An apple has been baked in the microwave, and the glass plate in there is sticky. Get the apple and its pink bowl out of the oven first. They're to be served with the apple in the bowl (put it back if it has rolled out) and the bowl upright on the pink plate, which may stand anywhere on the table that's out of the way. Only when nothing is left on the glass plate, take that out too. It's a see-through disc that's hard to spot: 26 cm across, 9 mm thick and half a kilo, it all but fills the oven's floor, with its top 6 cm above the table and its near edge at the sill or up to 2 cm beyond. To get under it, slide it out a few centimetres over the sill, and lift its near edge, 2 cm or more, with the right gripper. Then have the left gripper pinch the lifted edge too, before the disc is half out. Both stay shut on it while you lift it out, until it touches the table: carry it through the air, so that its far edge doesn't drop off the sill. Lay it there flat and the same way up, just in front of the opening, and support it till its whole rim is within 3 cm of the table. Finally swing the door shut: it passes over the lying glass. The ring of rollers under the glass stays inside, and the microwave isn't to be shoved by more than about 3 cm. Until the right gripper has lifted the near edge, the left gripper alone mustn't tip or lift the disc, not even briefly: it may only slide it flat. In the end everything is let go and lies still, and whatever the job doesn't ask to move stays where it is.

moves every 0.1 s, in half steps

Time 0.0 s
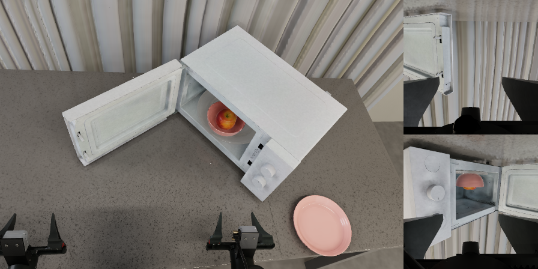C556 R557698317496508600400504495084 L431702310493503600400502493084

R512478499487500492500
R522456499472500484500
R513458508469494476500
R498482514469490470500
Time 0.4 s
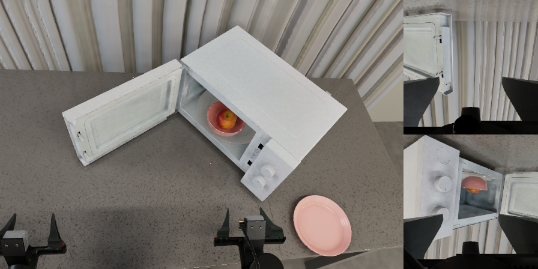C556 R560691318497521598401511495084 L431702310493503600400502493084

R491502521470488466500
R489502525474490465500
R487504527478490463500
R486506529481490461500
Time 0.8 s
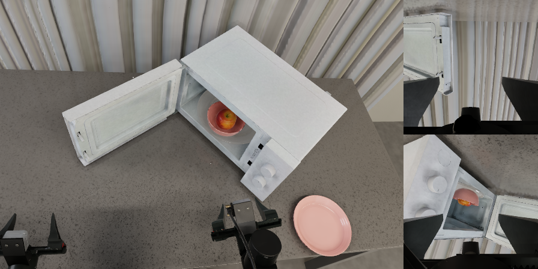C556 R558692322496539592406530483084 L431702310493503600400502493084

R486508531481488461500
R484508532481488461500
R482508532481488461500
R482508532482488462500
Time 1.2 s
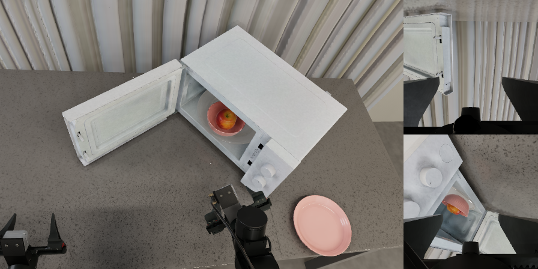C556 R553694329500553584420551468084 L431702310493503600400502493084

R484510534482488464500
R482510534482488464500
R482510534482488462500
R482510534482488462500
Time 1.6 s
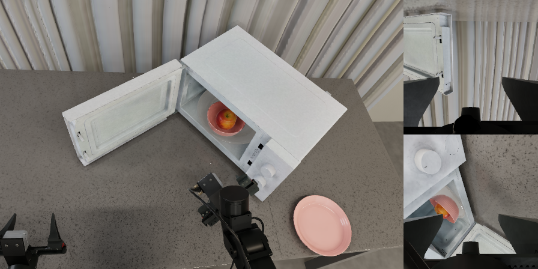C556 R549697336507563577437563455084 L431702310493503600400502493084

R484510534480488463500
R486510535480488463500
R486510537480488463495
R486510537479488461495
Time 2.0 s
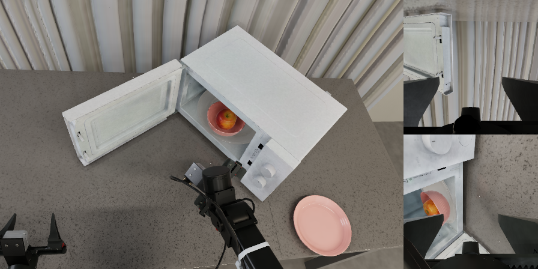C556 R546698342515569571454568443082 L431702310493503600400502493084

R487510537479488461494
R490510535479486461500
R494508535478486463494
R494508535478488463495
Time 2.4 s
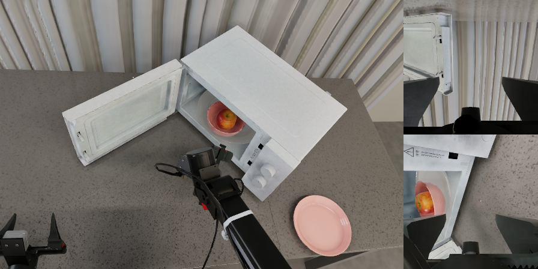C556 R544700351528573562479568430074 L431702310493503600400502493084

R495508538479488461491
R497506538477488461493
R501504538477488461489
R503504539477490461492
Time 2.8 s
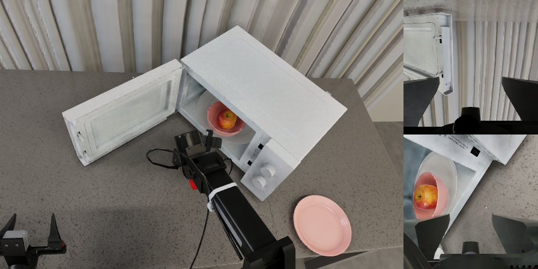C556 R543700360541573555499561421062 L431702310493503600400502493084

R507504541475490461488
R509502541475488461491
R517502546475488461488
R524504551475490461492
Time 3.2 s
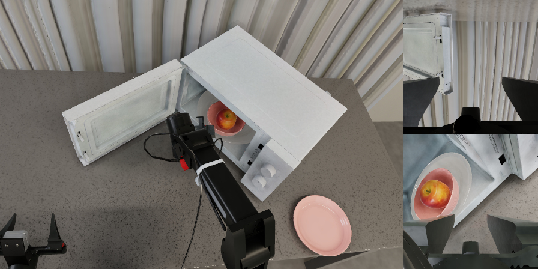C556 R543699368552569550516549415048 L431702310493503600400502493084

R533506544480492469493
R536506535484496480500
R527504525491496489500
R522508517493498493500
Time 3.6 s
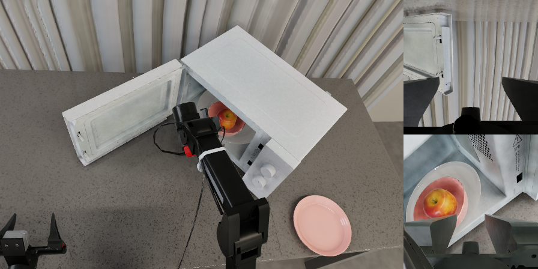C556 R550699377560566546525539411042 L431702310493503600400502493084

R516508514495498495500
R516510514
R514510514
R511510511
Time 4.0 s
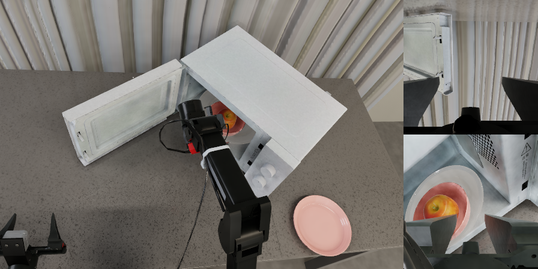C556 R553699379561565546526538411042 L431702310493503600400502493084

R509510511
R509510511
R511510511
R507512509
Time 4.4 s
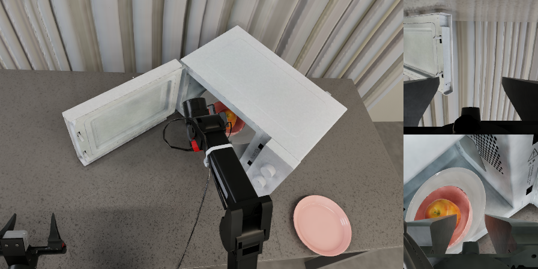C556 R555699381561565546526538411042 L431702310493503600400502493084

R502512504
R498512502
R498510502
R498512502
R498512502
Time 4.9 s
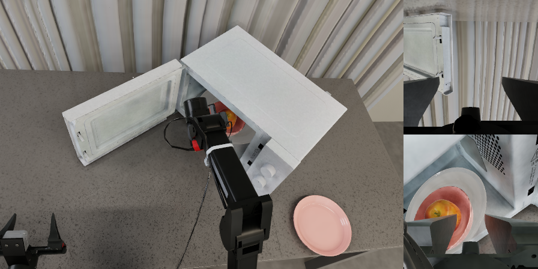C556 R556699381561565546526538411042 L431702310493503600400502493084

R498508500
R498504498
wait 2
R505510505
R511518509
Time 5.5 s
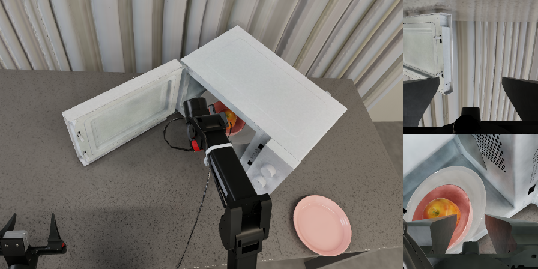C556 R555701382560566545527537411042 L431702310493503600400502493084

R511518509
R513516508
R513512508
R511514509
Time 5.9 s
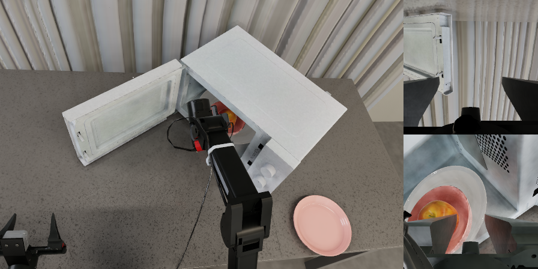C556 R558703383561566545526537411042 L431702310493503600400502493084

R507510507
R507510505
R509512505
R511514507
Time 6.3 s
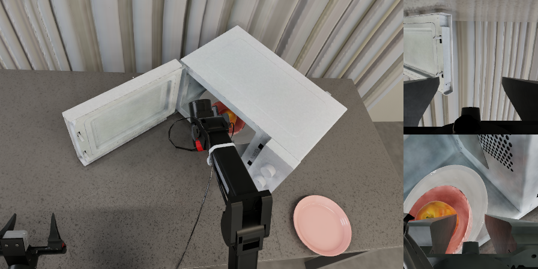C556 R559705384560566545526537411042 L431702310493503600400502493084

R507510505
R504506502500500500460
R504504502500500500460
R502504500500500500473
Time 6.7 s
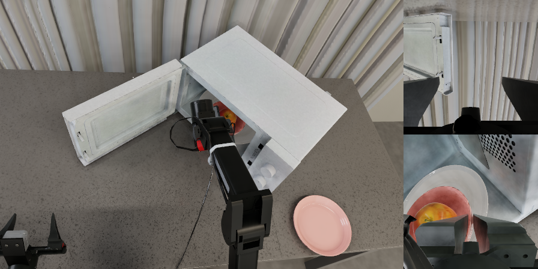C556 R560705385560566545526537411007 L431702310493503600400502493084

R502504500500500500493
hold
R504498500
hold
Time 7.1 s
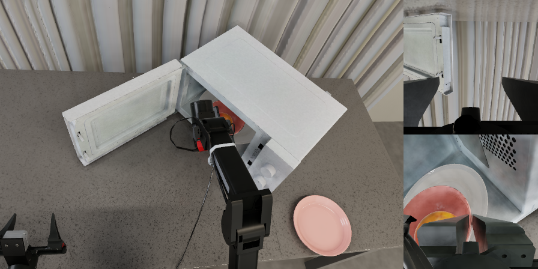C556 R560706385560566545526537411005 L431702310493503600400502493084

hold
hold
R497488494
R489476489
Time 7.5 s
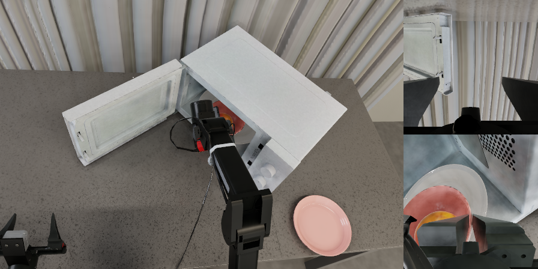C556 R560706384560566545527536411005 L431702310493503600400502493084

R471476470
R453480456
R448488445
R453494442
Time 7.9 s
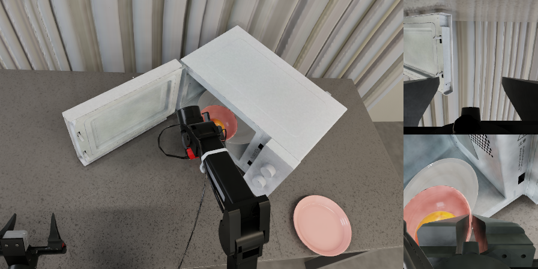C556 R552704377560567545528536411005 L431702310493503600400502493084

R467492438502502500496
R476490433502500500496
R490492430500498500496
R498494429500496500496
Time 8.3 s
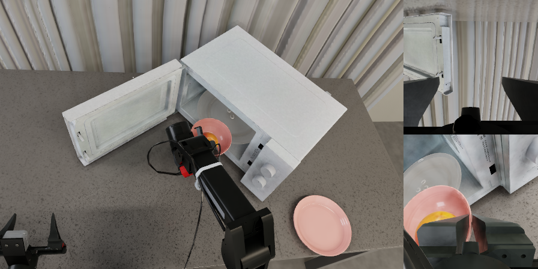C556 R547704364559567545529534410005 L431702310493503600400502493084

R508494431500494500496
R512494433500494502496
R514496435498492502496
R512500433498492502496
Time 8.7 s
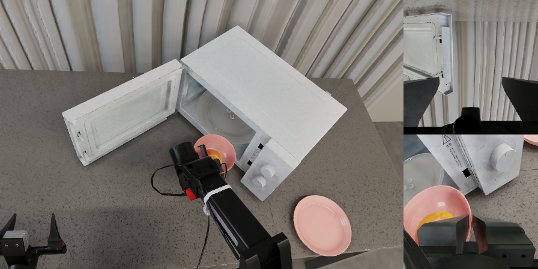C556 R550704348557569545533531411005 L431702310493503600400502493084

R514500433498492502496
R516500433498494502496
R518498436498496502496
R520500434496498502496
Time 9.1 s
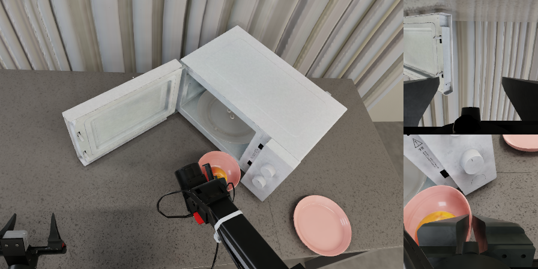C556 R554705334555570546536529411005 L431702310493503600400502493084

R526500435
R528502433
R530500435500504502496
R532500435500506502496
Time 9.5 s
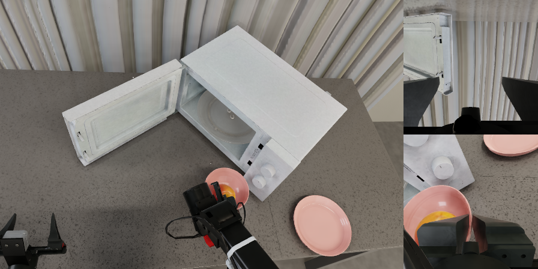C556 R560705322555571544535528411005 L431702310493503600400502493084

R538502438500510502496
R542502439500512502496
R545502443500512500496
R547502447500512500496
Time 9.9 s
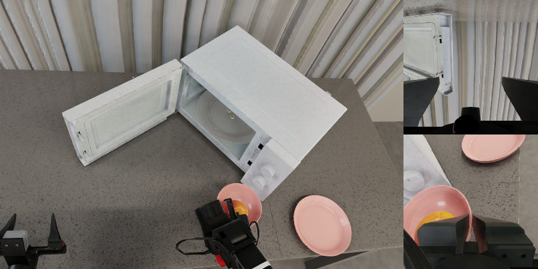C556 R568706310558571540529527408005 L431702310493503600400502493084

R552502456502514500496
R553500464502514500496
R556500473500512500496
R557502479500510500496
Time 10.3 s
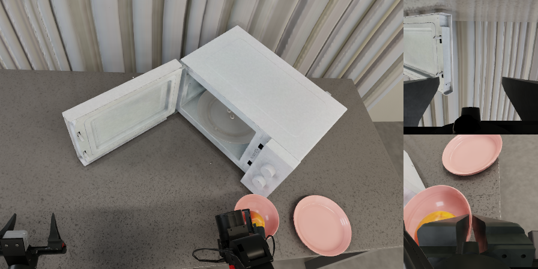C556 R580707303562571533519528406005 L431702310493503600400502493084

R558502487500508500496
R559500493500508500496
R562498502502508500496
R564498508502508500496
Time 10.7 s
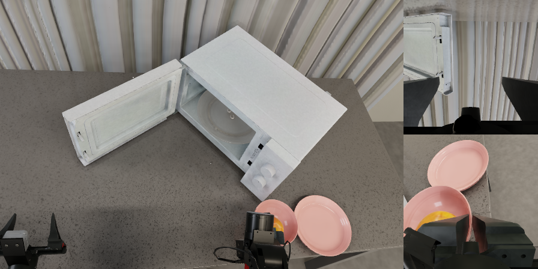C556 R592708301565571527510527404005 L431702310493503600400502493084

R567498514504508500496
R569500516504508500496
R568498518504508500496
R570496519504508498496
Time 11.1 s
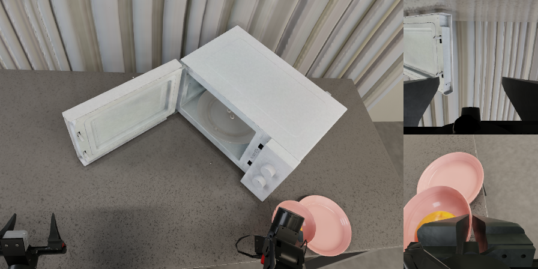C556 R606710302566572520501526403005 L431702310493503600400502493084

R572492523504508498496
R574490523506508499496
R570490521506508497496
R562490520506508497496
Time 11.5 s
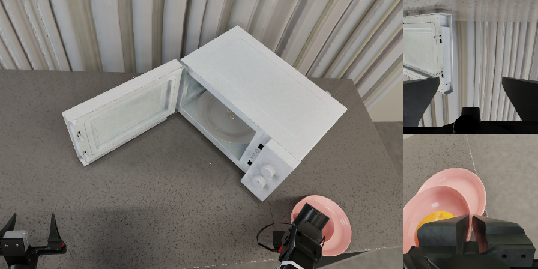C556 R620711304567572515494526404005 L431702310493503600400502493084

R546490518504506497496
R539490515504504498496
R535490512504504498496
R529490512506502499496
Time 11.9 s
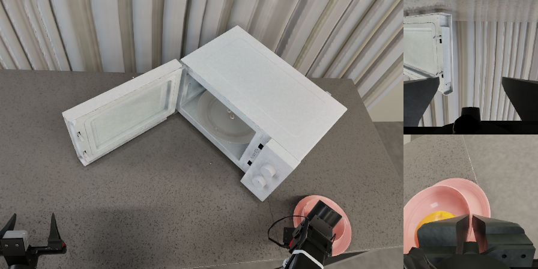C556 R627711305568572512490526404005 L431702310493503600400502493084

R525490511504502497496
R521490513
R519490510504502498496
R519488508
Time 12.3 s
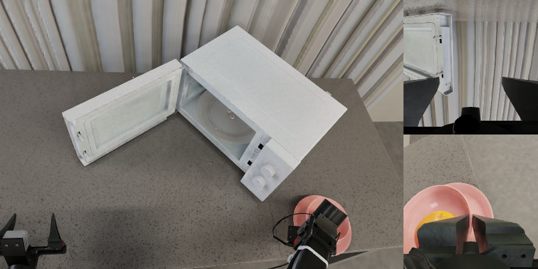C556 R630711306568572512489526404005 L431702310493503600400502493084

R517490508504502498496
R517490510
R513490510
R509490509
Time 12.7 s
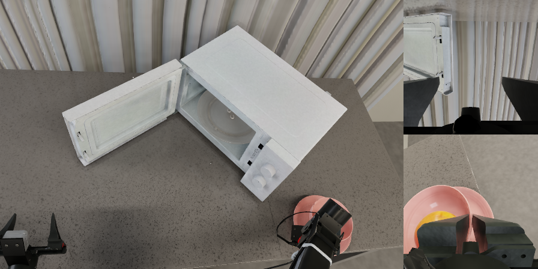C556 R633711306568572511487526404005 L431702310493503600400502493084

R505490509
R503490508
R503490508
R503490508
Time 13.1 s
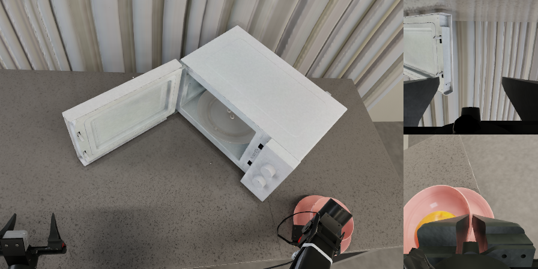C556 R633711306568572511487526404005 L431702310493503600400502493084

R501492506
R502494504
R500496502
hold
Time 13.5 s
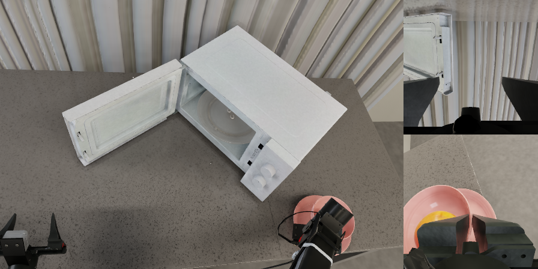C556 R633710307569572512488527405005 L431702310493503600400502493084

hold
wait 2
R500516500
R500528498
R500526498
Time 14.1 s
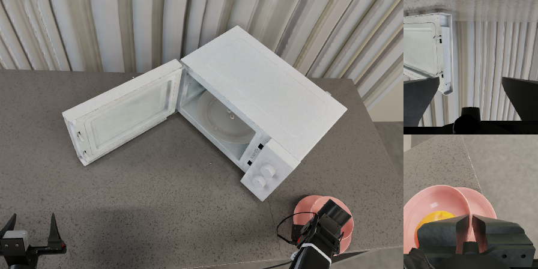C556 R633712307569572512488528405005 L431702310493503600400502493084

R500522498
R502522500
R500520498
R500518498
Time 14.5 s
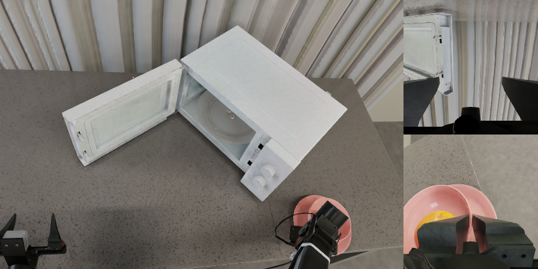C556 R634715307569571513488528405005 L431702310493503600400502493084

R500518498
R498518498
R498518498
R498520498
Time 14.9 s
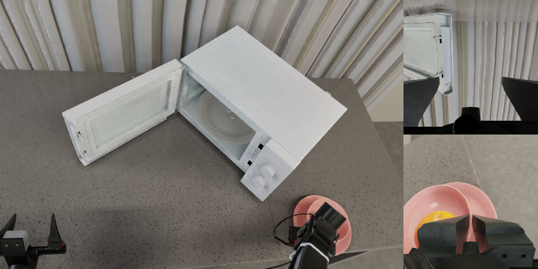C556 R634718307569571513488528405005 L431702310493503600400502493084

R498518496
R500512498500502500526
R500508498500502500526
R498508496498502500517
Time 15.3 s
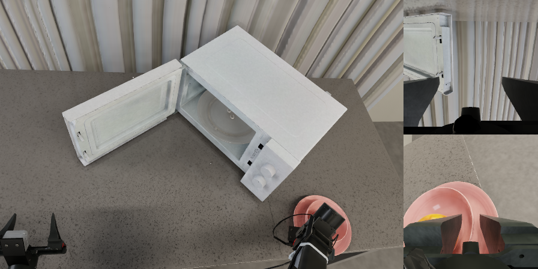C556 R634718308570571513488530405027 L431702310493503600400502493084

R497510494
R497510494
R497510492
R497508494
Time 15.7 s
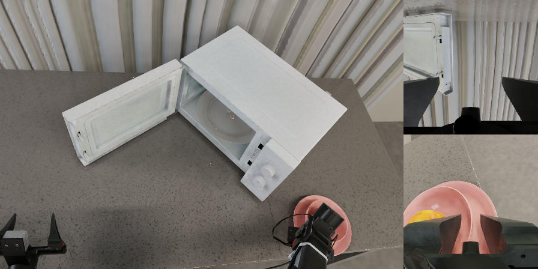C556 R634719307570571512488529405028 L431702310493503600400502493084

R497506496
hold
hold
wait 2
R488476499
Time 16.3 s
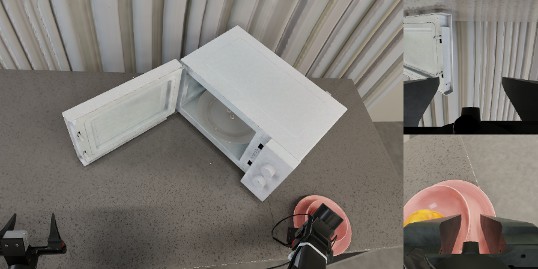C556 R634720307569571512487528405028 L431702310493503600400502493084

R474452495
R466442498504500500500
R460448499
R449468508507500505500
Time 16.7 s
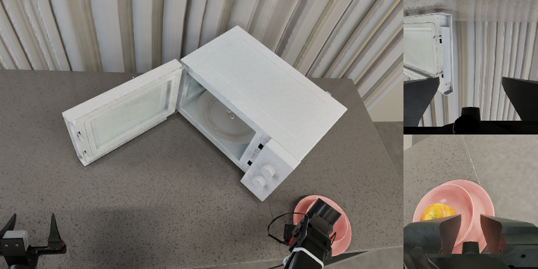C556 R626710307569571513488529405028 L431702310493503600400502493084

R440482515511500505500
R435492520515498506500
R433496522516500504500
R433498522516500504500
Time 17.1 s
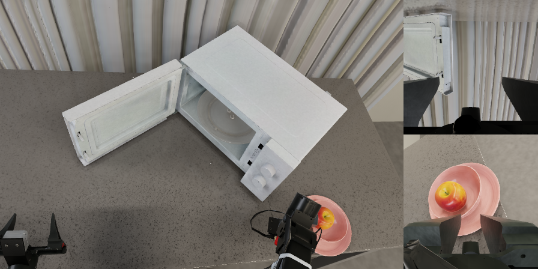C556 R615708311566572520489536407028 L431702310493503600400502493084

R435496522518500504500
R435496522517500506500
R435496524517502506500
R435496524517502506500
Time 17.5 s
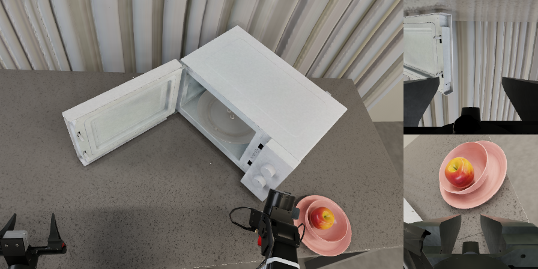C556 R600708316563572529490545411028 L431702310493503600400502493084

R435494524518502504500
R436494527518500504500 L515484508485502494500
R438494529519500506500 L528466518469506488500
R442492533519500506500 L532454522463504486500
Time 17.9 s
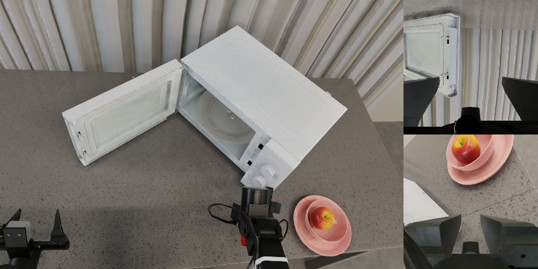C556 R588709320561571536490552415028 L434698311496513599400504496084

R441490537519500506500 L532462520460504485500
R443492539519500506500 L532468518458504485500
R443492541519500508500 L534470518458504485500
R444492548519500508500 L538474519458504481500
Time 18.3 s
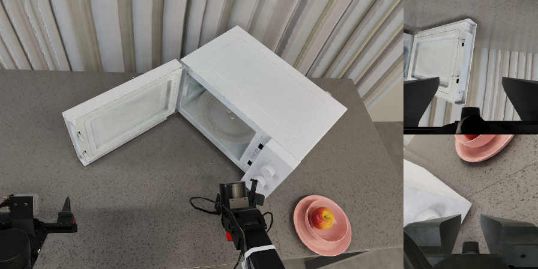C556 R575709328557569545490560420028 L442688316504540591401514498084

R445490552519498508500 L540476521460504479500
R447490554519496508500 L544482521463506475500
R449490556519496508500 L550488522465506472500
R451492558519496508500 L552498522472504468500
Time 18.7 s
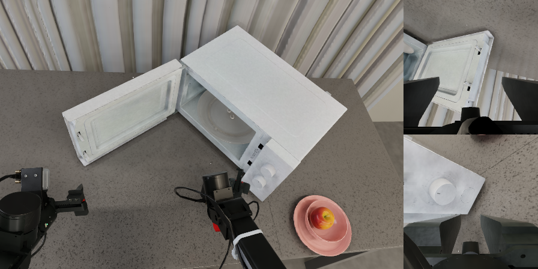C556 R565709337552567553490566426028 L451683321515558580405529496084

R450492560519496508500 L552502522476502467500
R452492563521496509500 L553508525480502463500
R454492565521496511500 L557512529485500460500
R458492565519496510500 L558520533489498456500
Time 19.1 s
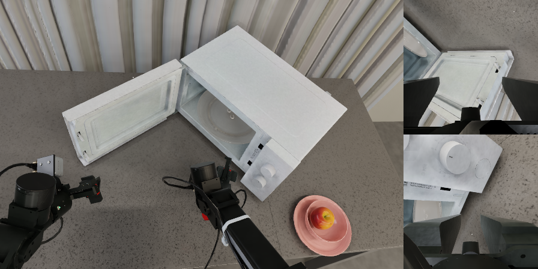C556 R556709348547564561489573432028 L461686326530563572414550491084

R458492567519496510500 L558520535495496455500
R457496569519494510506 L556524535497496455500
R459496572521494511506 L556524537499494456500
R463496574521494509507 L558524539502494454500
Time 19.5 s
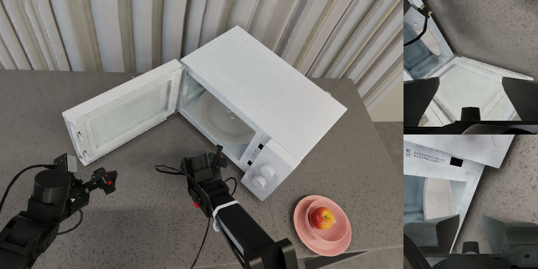C556 R549710360542560568487578439034 L472692332544555571431572487084

R465496574519494508500 L557520541502494454500
R467496575519494508506 L557516543502496454500
R467496577521494509500 L555514545500498454500
R471496575519494508505 L555512547500500454492
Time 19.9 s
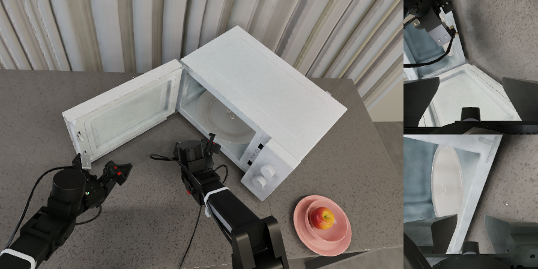C556 R543711373538554575486584447041 L482698339556543571455588483083

R475498574517494508500 L555508549499500456492
R484500565515494506500 L552500551499504460489
R492502553511496505500 L543496547498506466492
R493500539510498503500 L532492536499506474500
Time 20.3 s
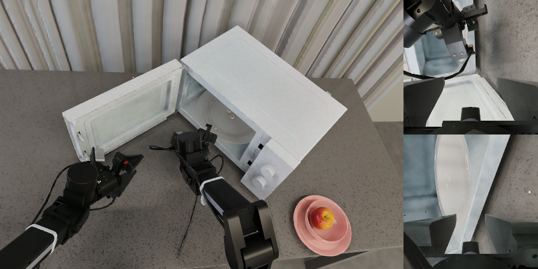C556 R541713383534550579484586452043 L491700347565531569474595481070

R498500534508498503500 L527494529500504480495
R502502531 L521496527500504484500
R501500526 L518498520499504488500
R503500523 L514498516499504490500
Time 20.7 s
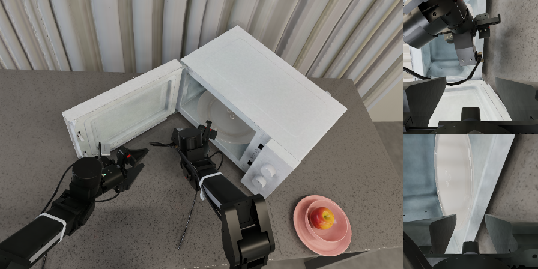C556 R541715387534549580484587454043 L495699353570524567485597481066

R504502521 L512500516499504490500
R504502521 L512502514499502492500
R504502521 L510502513501502492494
R504500521 L510502515501502492494
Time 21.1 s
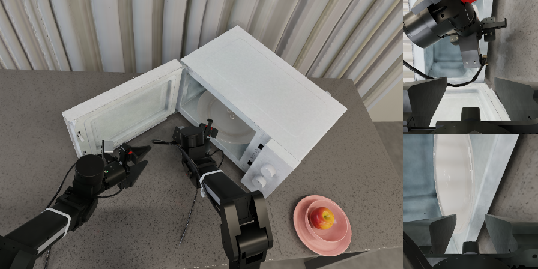C556 R542716390534549580484587454043 L497699355572521566490598480063

R504500521 L510502513499504492500
R502500516 L509502509
R501498510 L505502505
R497496508 L502502504
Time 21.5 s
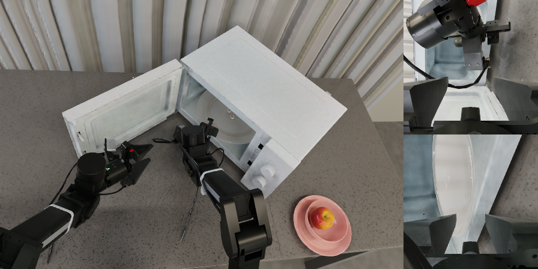C556 R543717391534549580484587454043 L498699356574518565493598480061

R499494508 L502504502
R499494508 L502506502
R497494508 L502506502
R499496506 L500506502
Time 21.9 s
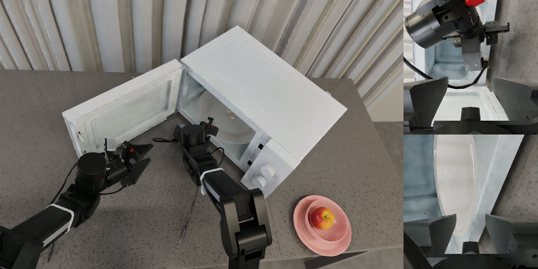C556 R543716392533548581484587454043 L498699357574518565493598480061

hold
hold
hold
hold
R500502500500500500460
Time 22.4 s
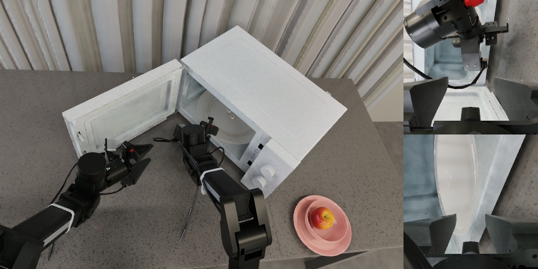C556 R543716392533548581484588455043 L498699357574518565493598480061

R502502498500500500460
R504498500502502500471
R510498501502502500489
R499502488498502498489
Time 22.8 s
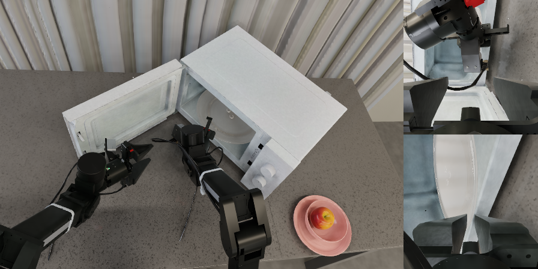C556 R541716392531548582483588455011 L498699357574518565493598480061

R487502474498502498489
R480502465
R472502462
R470502462
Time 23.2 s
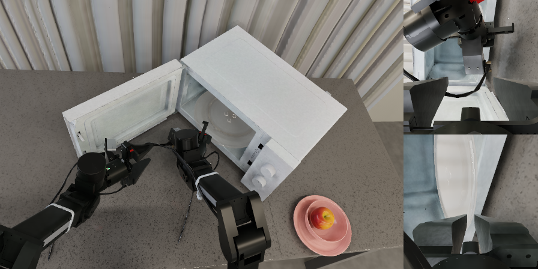C556 R538716388533547582483588456011 L498699357574518565493598480061

R470504462
R468502462
R468502464
R479502475498498500540
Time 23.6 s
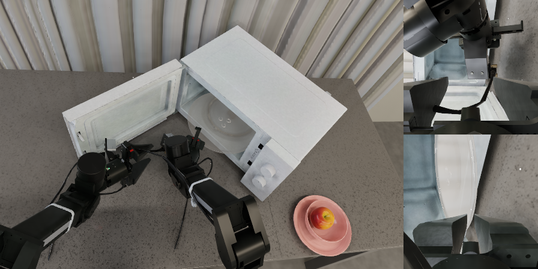C556 R533716382533547581484588455015 L498699357574518565493598480061

R490502487498498500540
R515496490502486500540
R536492488508474501540
R543484493512466501530 L518504514
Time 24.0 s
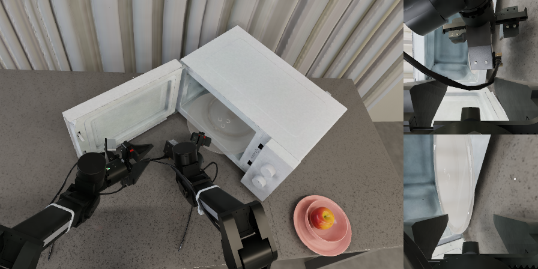C556 R537717379524546585488589455074 L499699357574518565493598480061

R539478497514462502515 L537508531
R529480495512462501500 L542512533500500500494
R523484495510468499500 L533510530500498500494
R517488494508474499500 L525508525
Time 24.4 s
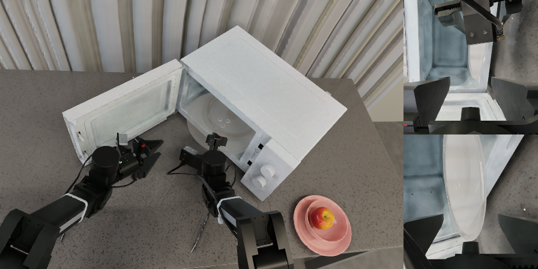C556 R545714379506540591495591460082 L506701363575518564492598481055

R506492497504484500500 L516504514
R504494497504486500500 L513506512
R507494493504486500500 L513506512
R511494493504488500500 L515506512
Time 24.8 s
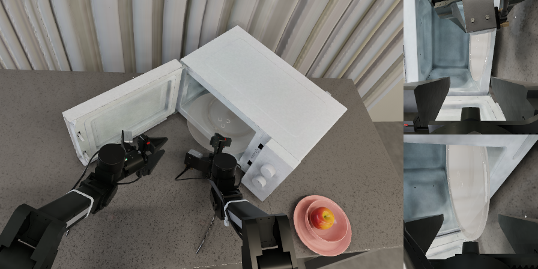C556 R546713379499538592498592462082 L508702365574518564492598482055

R509494495504488500500 L513506510
R507496495502488500500 L511508509
R507498493502488500500 L511510511
R507496493502490500500 L513510512
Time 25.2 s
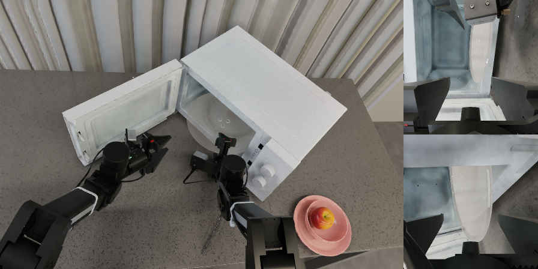C556 R549712378492536593500593464082 L511702368574517565493598482055

R503498494502492500500 L507508505
R498500496 L504506500
R497500496 L500506500
R497502494 L500506500
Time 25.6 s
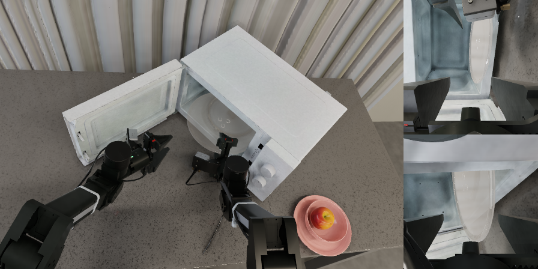C556 R549711378490534593501594466082 L511702368574517565493598482055

R499504494 L500504500
R497504494 L500504500
R498500496 L502504500
hold
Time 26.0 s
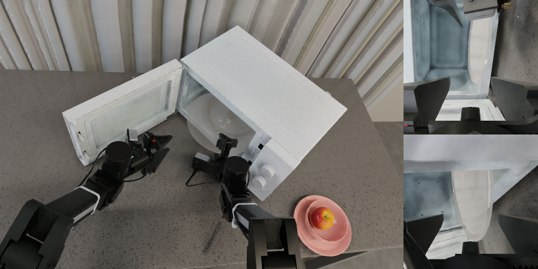C556 R549712378490535593501594465082 L511703368574518565493598481055

hold
hold
hold
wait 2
R501496506505496505500 L511504509
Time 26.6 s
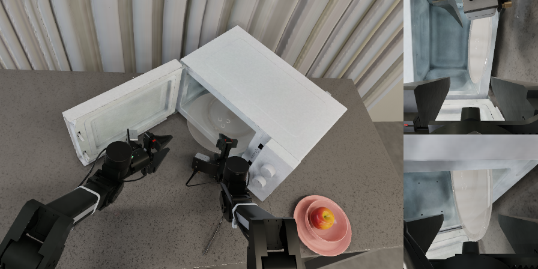C556 R549712378490535593501594465082 L512703368574518565493598481055

R505492513513492510500 L522506519
R506490517519488512500 L529508524498498500495
R508488517519488512500 L529506526498498500495
R503486510513492510460 L529506528
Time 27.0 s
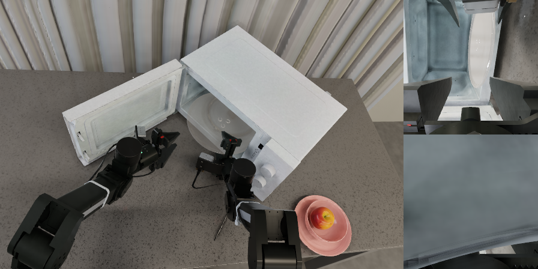C556 R551710380481525595497597474076 L518704373574518565493598480051

R499486506509498505460 L529508528
R498488504506500503460 L531510528
R502480504510502503460 L531510528
R501472506512502503462 L531510526
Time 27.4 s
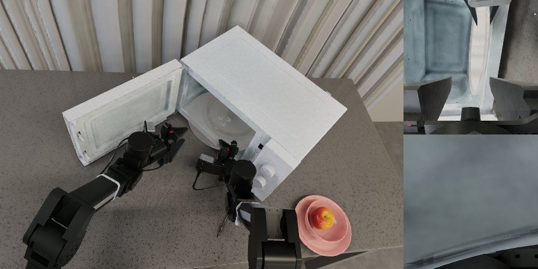C556 R550711380480525595496596474016 L524705379574518565493598480051

R501468508514502504478 L531510526
R501470508512502503489 L529510526500498502495
R501470506512502501490 L527512525500498502495
R501472506512502501490 L522510521500498502494
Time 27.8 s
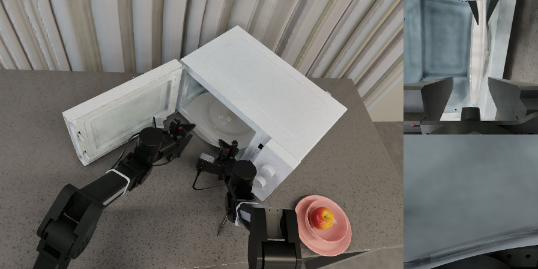C556 R550710380480523595495597476011 L530706384573518566493598481046

R501472506510502501490 L518510518
R501474506510500501490 L518508518500500500495
R501476506508500501490 L518508518
R501478506508500501490 L518510516498500502494
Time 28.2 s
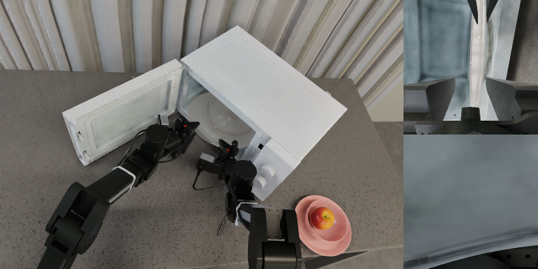C556 R550710380480522595495597477010 L533707387573518566493598481040

R501478506508500501490 L515508512498500502495
R501480506508500501490 L513508510
R502484504506500501490 L511508509
R502488504 L511508511
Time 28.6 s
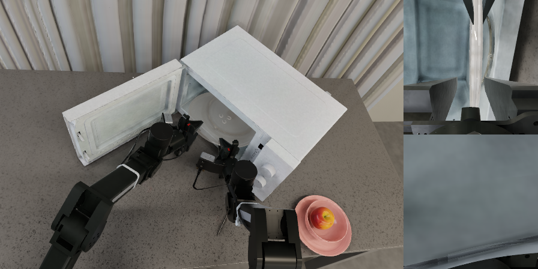C556 R550708380480520596495598479010 L536708390573519566493598480036

R500492504 L511508511
R500496502 L509508507
L504508502
L502506502
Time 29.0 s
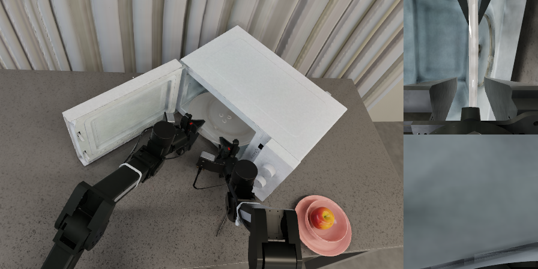C556 R550707380479519596495598480009 L537708391573519566493598480036

L500504502
L500504500
L500504500
L498506500
L500504500
hold
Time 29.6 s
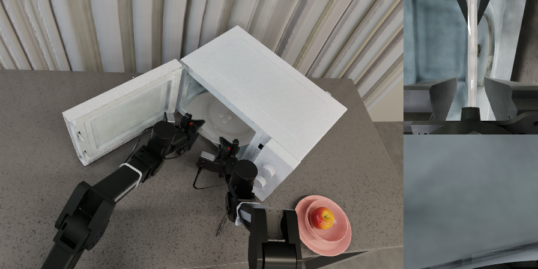C556 R550707380479519596495598480009 L537708391573519566492598480036

hold
hold
hold
L500500500500500500464
L500500502500500500464
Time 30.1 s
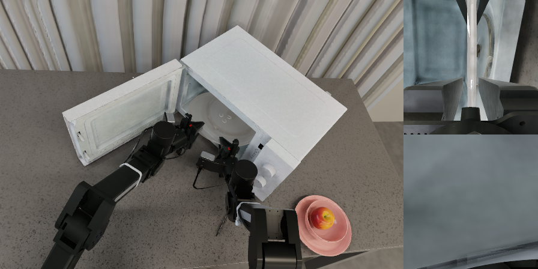C556 R550707380480518596495598480009 L537709391573519566492598480015

L502500502500500500480
L502500502500500500492
L500502500500500500492
L498502500500500500492
R500498498504500498491 L498494500504500498492
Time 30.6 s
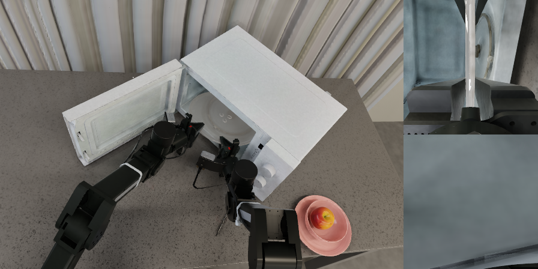C556 R550707381480518596494598481009 L537709391573519566493598480009

R500492498511500495491 L498488498510500497492
R500486498515500494491 L498482498515500496492
R500478498517500494491 L498474498517500494492
R493472491517502494491 L493468491517500494492
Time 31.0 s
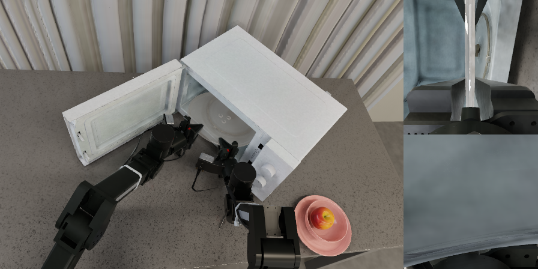C556 R550708380480516597496598483009 L537710390573516567494598483009

R488466484519502494491 L486462484517502494492
R471464470517502496491 L469460470515502496492
R461462459512502497491 L459460459512502497492
R455462454512502497491 L453458454510500497492
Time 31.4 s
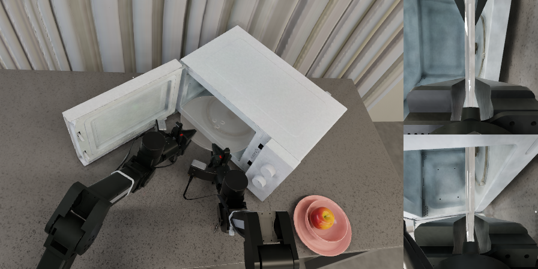C556 R543708373480515597496599484009 L530710383573515567495599484009

R455464452510502497491 L453460454510502497492
R457466453510502497491 L455464452510502497492
R457468453508502497491 L453464452508502497492
R455470452508502497491 L453466452508502497492
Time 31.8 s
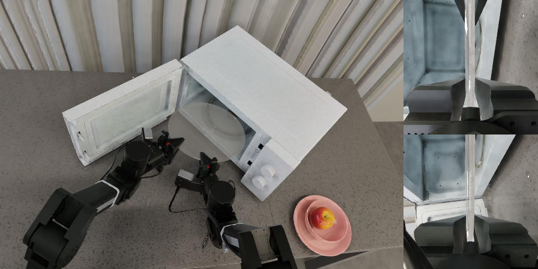C556 R535706365480516597497598483009 L522708375573516567495598483009

R455472452508502497491 L453468452508502497492
R457472453508502499491 L453468452508502497492
R457474453506502499491 L455470452508502499492
R457474453506502499491 L455470452506502499492
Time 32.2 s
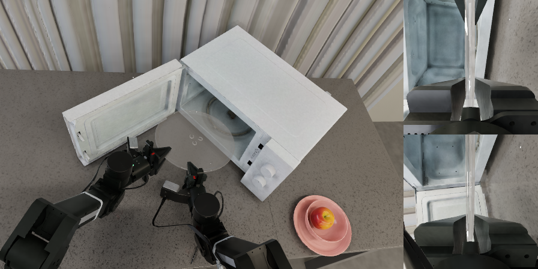C556 R525705355479517596497598482009 L512708365573517567495598481009

R457476453506502499491 L453470452506502499492
R459478455506502499491 L457474455506502499492
R463480457504502498491 L461476457506502499492
R479482473 L477476473506502499492
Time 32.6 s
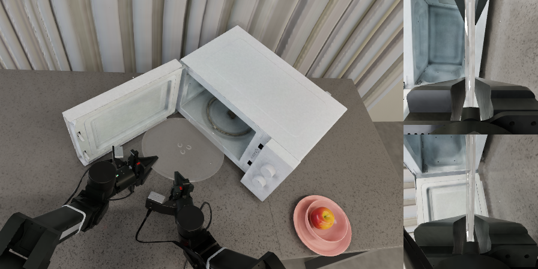C556 R515704345479519596497598480009 L502707356572518567494598479009

R488488482502502500491 L484484482504502498492
R486494482498502502491 L484492482498502500492
R490502487492502503491 L486500486494502501492
R495506493487502505491 L491504493490502503492
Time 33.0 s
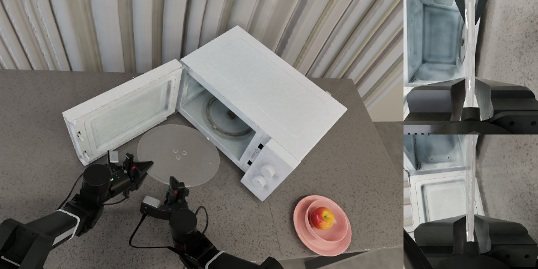C556 R513706342479524595496596474009 L500709353572523565493596473009

R500500500494502501491 L496496498
R502498502496502502491 L500492502498502500492
R505496507498502502491 L501492506500500500492
R505494505 L502488504
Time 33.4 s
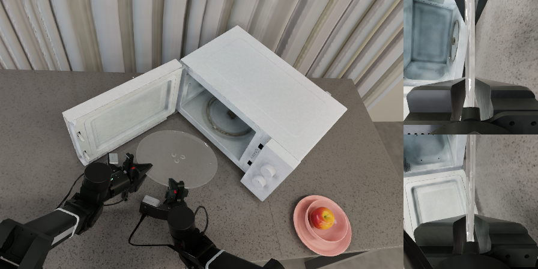C556 R512709342479530593494594468009 L499712352572529563491594467009

R503494504498502502491 L502490504500502500492
R505496507498502502491 L501490506500502500492
R505496507 L501490506
R505502505496500500491 L502498504498500500492
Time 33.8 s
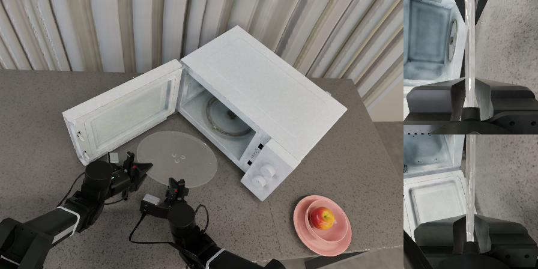C556 R513709343479532592493594466009 L499713353572531562491593465009

R505506505492500501491 L502504504494500501492
R502510502492500501491 L502504500494500501492
R502510498 L500506496
R504510497 L500506496
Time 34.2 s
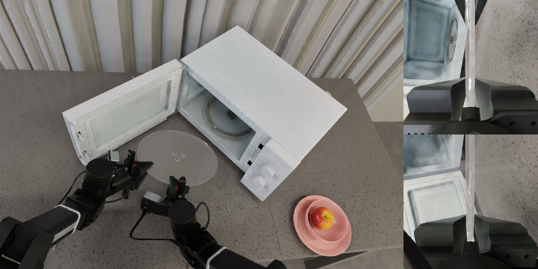C556 R513709344479534592492593464009 L500712354572531562491593464009

R502510496 L500506496
R502510496 L501506494
R502510496 L501506494
R502510496 L500506496
R502510496 L500506496
R502508496 L500506496
R502508496 L500504496
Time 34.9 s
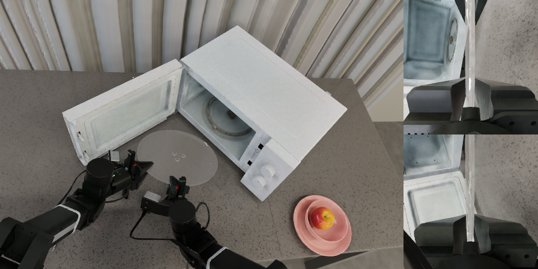C556 R513709344479534592492593464009 L500712354572532562491593464009

R502508496 L498504496
R502508498 L498506498
R502508498 L500504498
R500508498 L500504498
R500506498 L498504498
R502506498 L500504498
R500506498
R500504498
R500504498
R500504498
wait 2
L498502498498502500532
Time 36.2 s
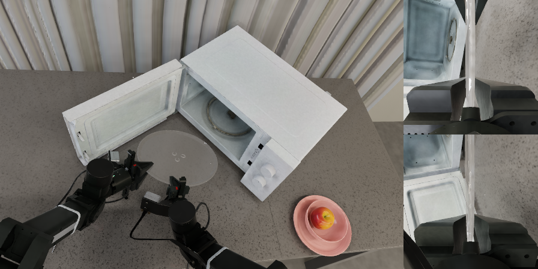C556 R513709344479535591493593463009 L500713353571533562490592462013

L498500498498502500532
R500496502 L479482487506500499523
R498488504 L462454483514498498505
R498488504 L451450474514498500500
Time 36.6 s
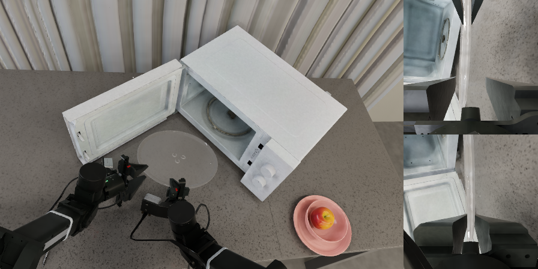C556 R513711343479537591494592461010 L495714348571536560490590458040

R498490504 L449456470514498502500
R498494502500500498514 L445462471514492504500
R498498498497500496506 L443462475516486504500
R500500496495500491517 L440460479517482506500
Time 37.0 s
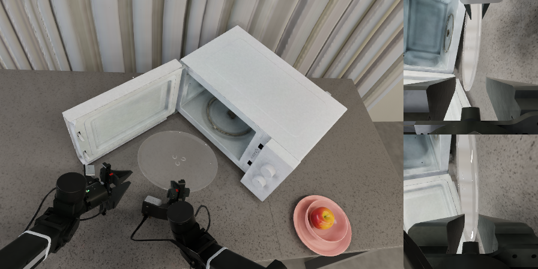C556 R514715342481543588497590456020 L484709340567535565492591460040

R496486502499500494512 L438460482517478508500
R491484507499498494523 L435460486517478508500
R489488509497498492517 L435462488517478508500
R488494513495496491523 L436462494517484506500
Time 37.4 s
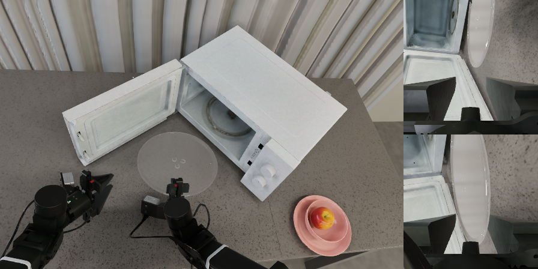C556 R514716342484550585502586450049 L472705336557534575494593463040

R490498515493494489516 L437462500517488506500
R490502515495494489520 L442462509518494504500
R490502517497494492513 L446462514518500504500
R490504517499494492517 L447460522518506502500
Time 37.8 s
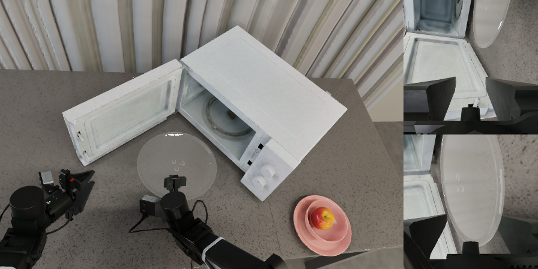C556 R513720342485557581508582443072 L462702337552532579495594466040

R488504517501492492511 L450456528518508502500
R490494515504494497506 L452456532518512502500
R493490509506496499500 L451458536518514502500
R490490497504496498500 L453458543518518500500
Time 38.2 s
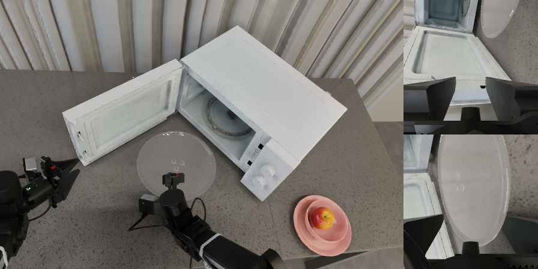C556 R513721344485559580511581442083 L451698344559527577496595470040

R489490489504496498500 L454460545518522500500
R488492480 L454460545518522500500
R490492479 L454462547518522500500
R490492479 L456464547518522500500
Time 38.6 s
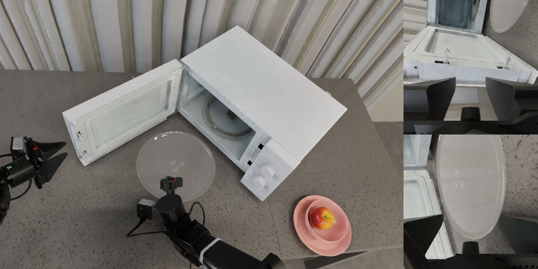C556 R512721340485559580512581442083 L441694353569520569496597475040

R490492479 L456464545516524502500
R490492479502498498500 L466464544516524504500
R492492479 L475466541515524506500
R499476472 L489468539513524508489
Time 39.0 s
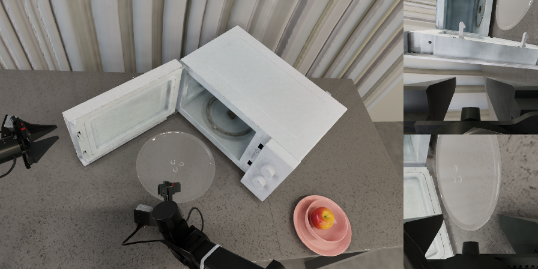C556 R510720336484559580512581443083 L435689362579517559494598479037

R506458466 L497470538511522509489
R513452461 L518470534508524515482
R519458456502502496500 L536470533508524519487
R526468453504502497500 L540476523508520519486
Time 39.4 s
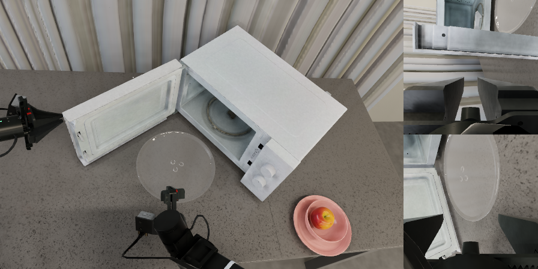C556 R513711328485557581511582444083 L439684369585522547485597482016

R530476455506502497500 L528486516506514517492
R524484469506502497500 L515492512506508513500
R517486474506502497500 L509492509507506511500
R515486478506502497500 L507492511509504509500
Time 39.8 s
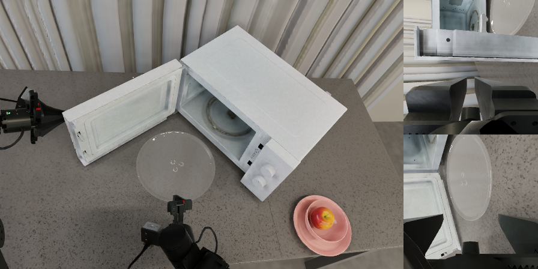C556 R517709322486555582510583446083 L443682370587527542479596481010

R515486480 L505492511509504509500
R512488483 L503492510509504507500
R510490487 L503492508509504507500
R507492491 L501494508509502507500
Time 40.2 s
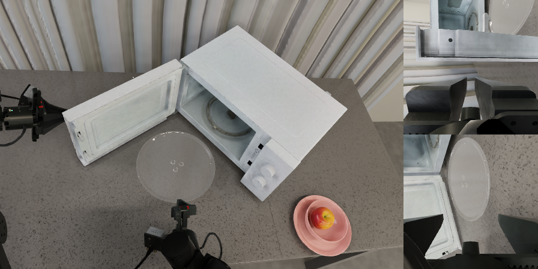C556 R519707318487554583510584447083 L444682371587529540477596482010

R502494496 L505492509509502507490
R500494498 L506490513509504509490
R498494500 L510488513509506509500
R498496500 L505494509507504507500
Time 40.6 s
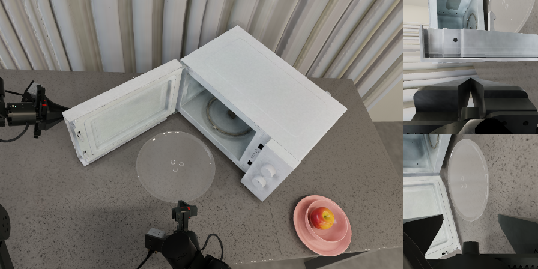C556 R520707318488554583510584447083 L446681372587531538474595482000

R498494502 L501496506507502505500
R498494502 L497496506509500505500
R498494502 L497494506511500505500
R498496502 L497494508511500505500
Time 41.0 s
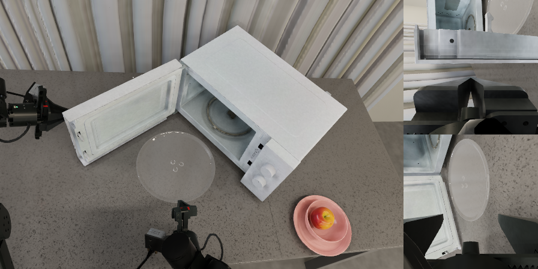C556 R520706318488554583511584447083 L446682372587531538474595482000

L497490508511502505500
L498490504507502505500
hold
L500506502
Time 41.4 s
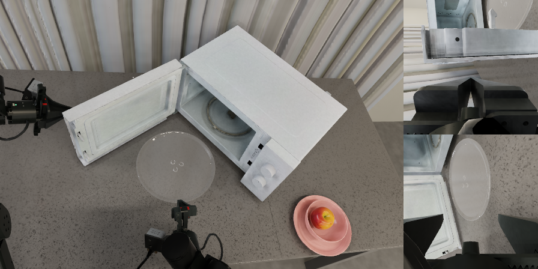C556 R520706318487553584511584448083 L446680373587531538472595486000

L500504502
hold
hold
hold
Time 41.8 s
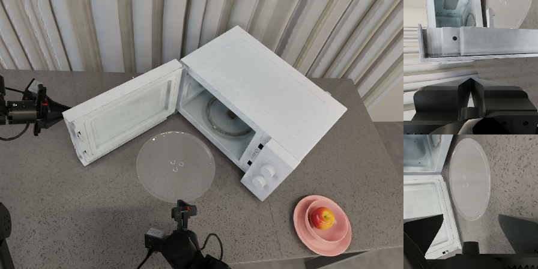C556 R520706318487553584511584448083 L446681373587532538472595486000

hold
hold
hold
L514500486
L526500471
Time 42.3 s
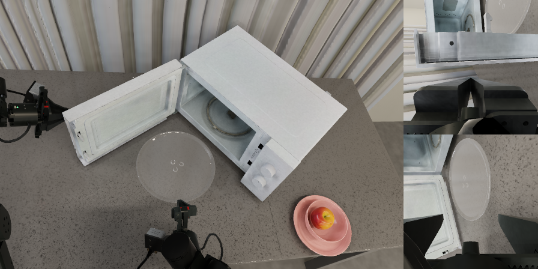C556 R520706318487553584511584448083 L446682372587532538472595485000

L541494461502502500500
L547490459504506500500
L555492458502508498500
L557494459502508498500
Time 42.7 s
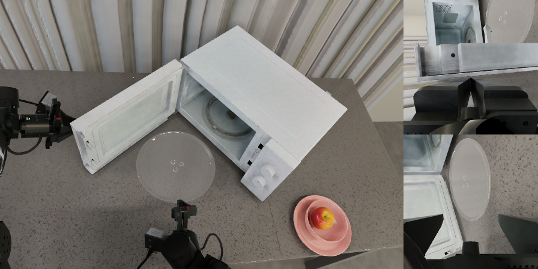C556 R520706318487553584511584448083 L455682364588532535471595486000

L559492461502508500500
L561492463502508500500
L562494467500506500500
L564494469500506500500
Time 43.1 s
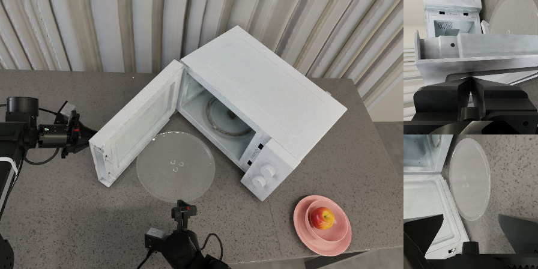C556 R520706318487553584511584448083 L467681356590533529470595488000

L566492474
L567492478500502500500
L569492482
L568494486502500498500
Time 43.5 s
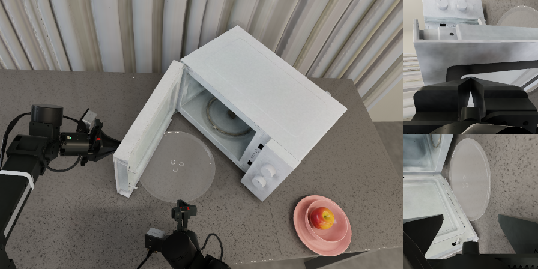C556 R520706318487553584511584448083 L481681350590534526468594489000

L568492490
L569490492
L569490496500498500500
L570490500
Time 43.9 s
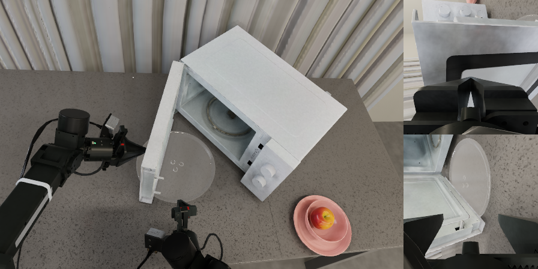C556 R520706318487553584511584448083 L496681348591534526468594489000

L570492506500494500500
L569492508502492500500
L569490514502492498500
L568490518500492498500
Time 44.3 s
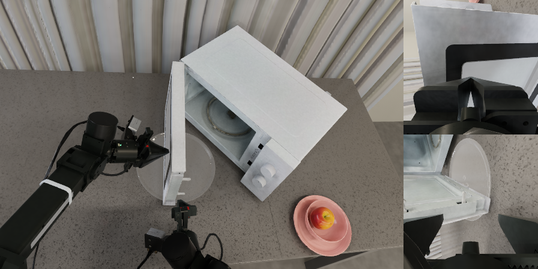C556 R520706318487553584511585448083 L509681348590535528467594489000

L568490524500490498500
L568492524500488498500
L565492530502486498500
L564490534502484500500
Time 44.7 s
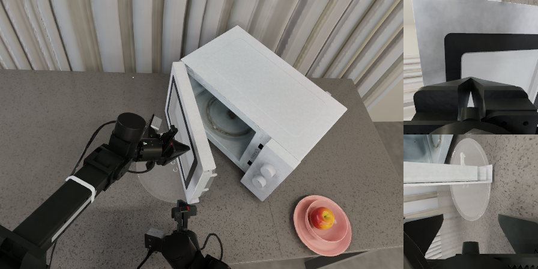C556 R520706318487553584511585448083 L524681353588535533467594487000

L562490540500482500500
L560492539500482498500
L555496543498482498500
L555496545498480500500
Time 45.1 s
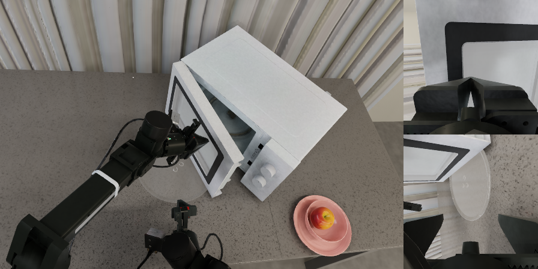C556 R520706318487553584511585448083 L537681360584536541468593484000

L547496544498480500500
L542498537498480500500
L530500532498482500500
L525500527498484500500
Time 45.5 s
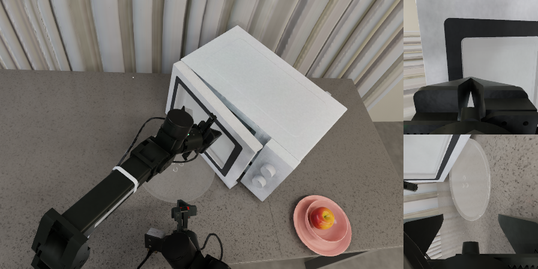C556 R520706318487553584511585448083 L545681366580536549469593481000

L519498524498486498500
L517500522500488498500
L518500520500488500500
L518500520498488500500
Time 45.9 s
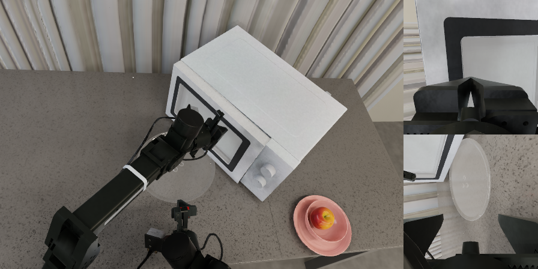C556 R520706318487553584511584448083 L549681370576537554470593479000

L510500513498492500500
L507498511500494496500
L494482501504496497514
L481464492504496497513
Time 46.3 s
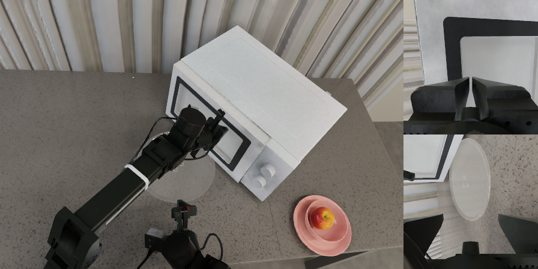C556 R520706318487553584511585448083 L549681370574539554469592476008

L472448484504496497523
L466436480504498497515
L462446481502498498520
L462458479500498500514
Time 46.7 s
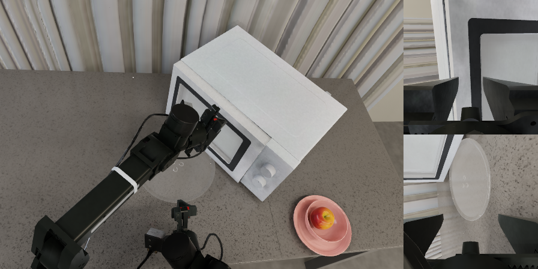C556 R520706318487553584511584448083 L543670366574537556471593478036

L477474487500498500507
L493486495
hold
hold
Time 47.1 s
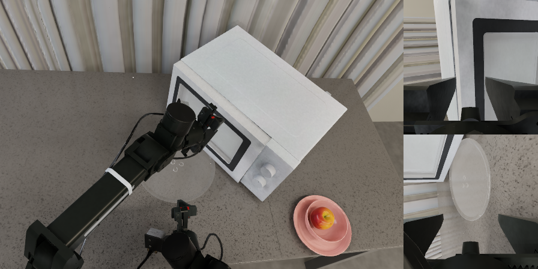C556 R520706318487553584511584448083 L541668364574537557471593478039

hold
hold
hold
hold
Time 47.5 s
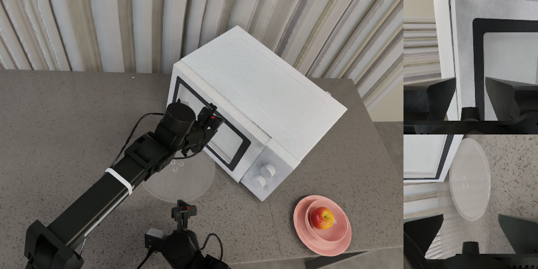C556 R520706318487553584511584448083 L541668364574537557471593478039

hold
hold
hold
hold
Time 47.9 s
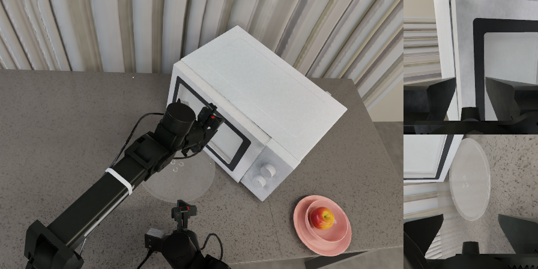C556 R520706318487553584511584448083 L541668364574536557471593478039

hold
hold
hold
hold
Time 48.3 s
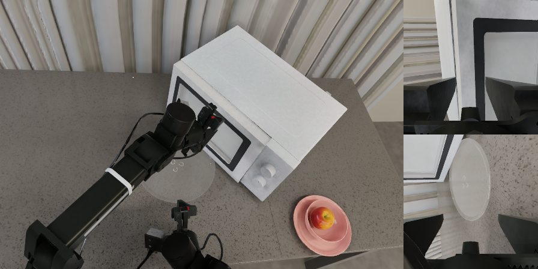C556 R520706318487553584511584448083 L541668364574536557471593478039

done
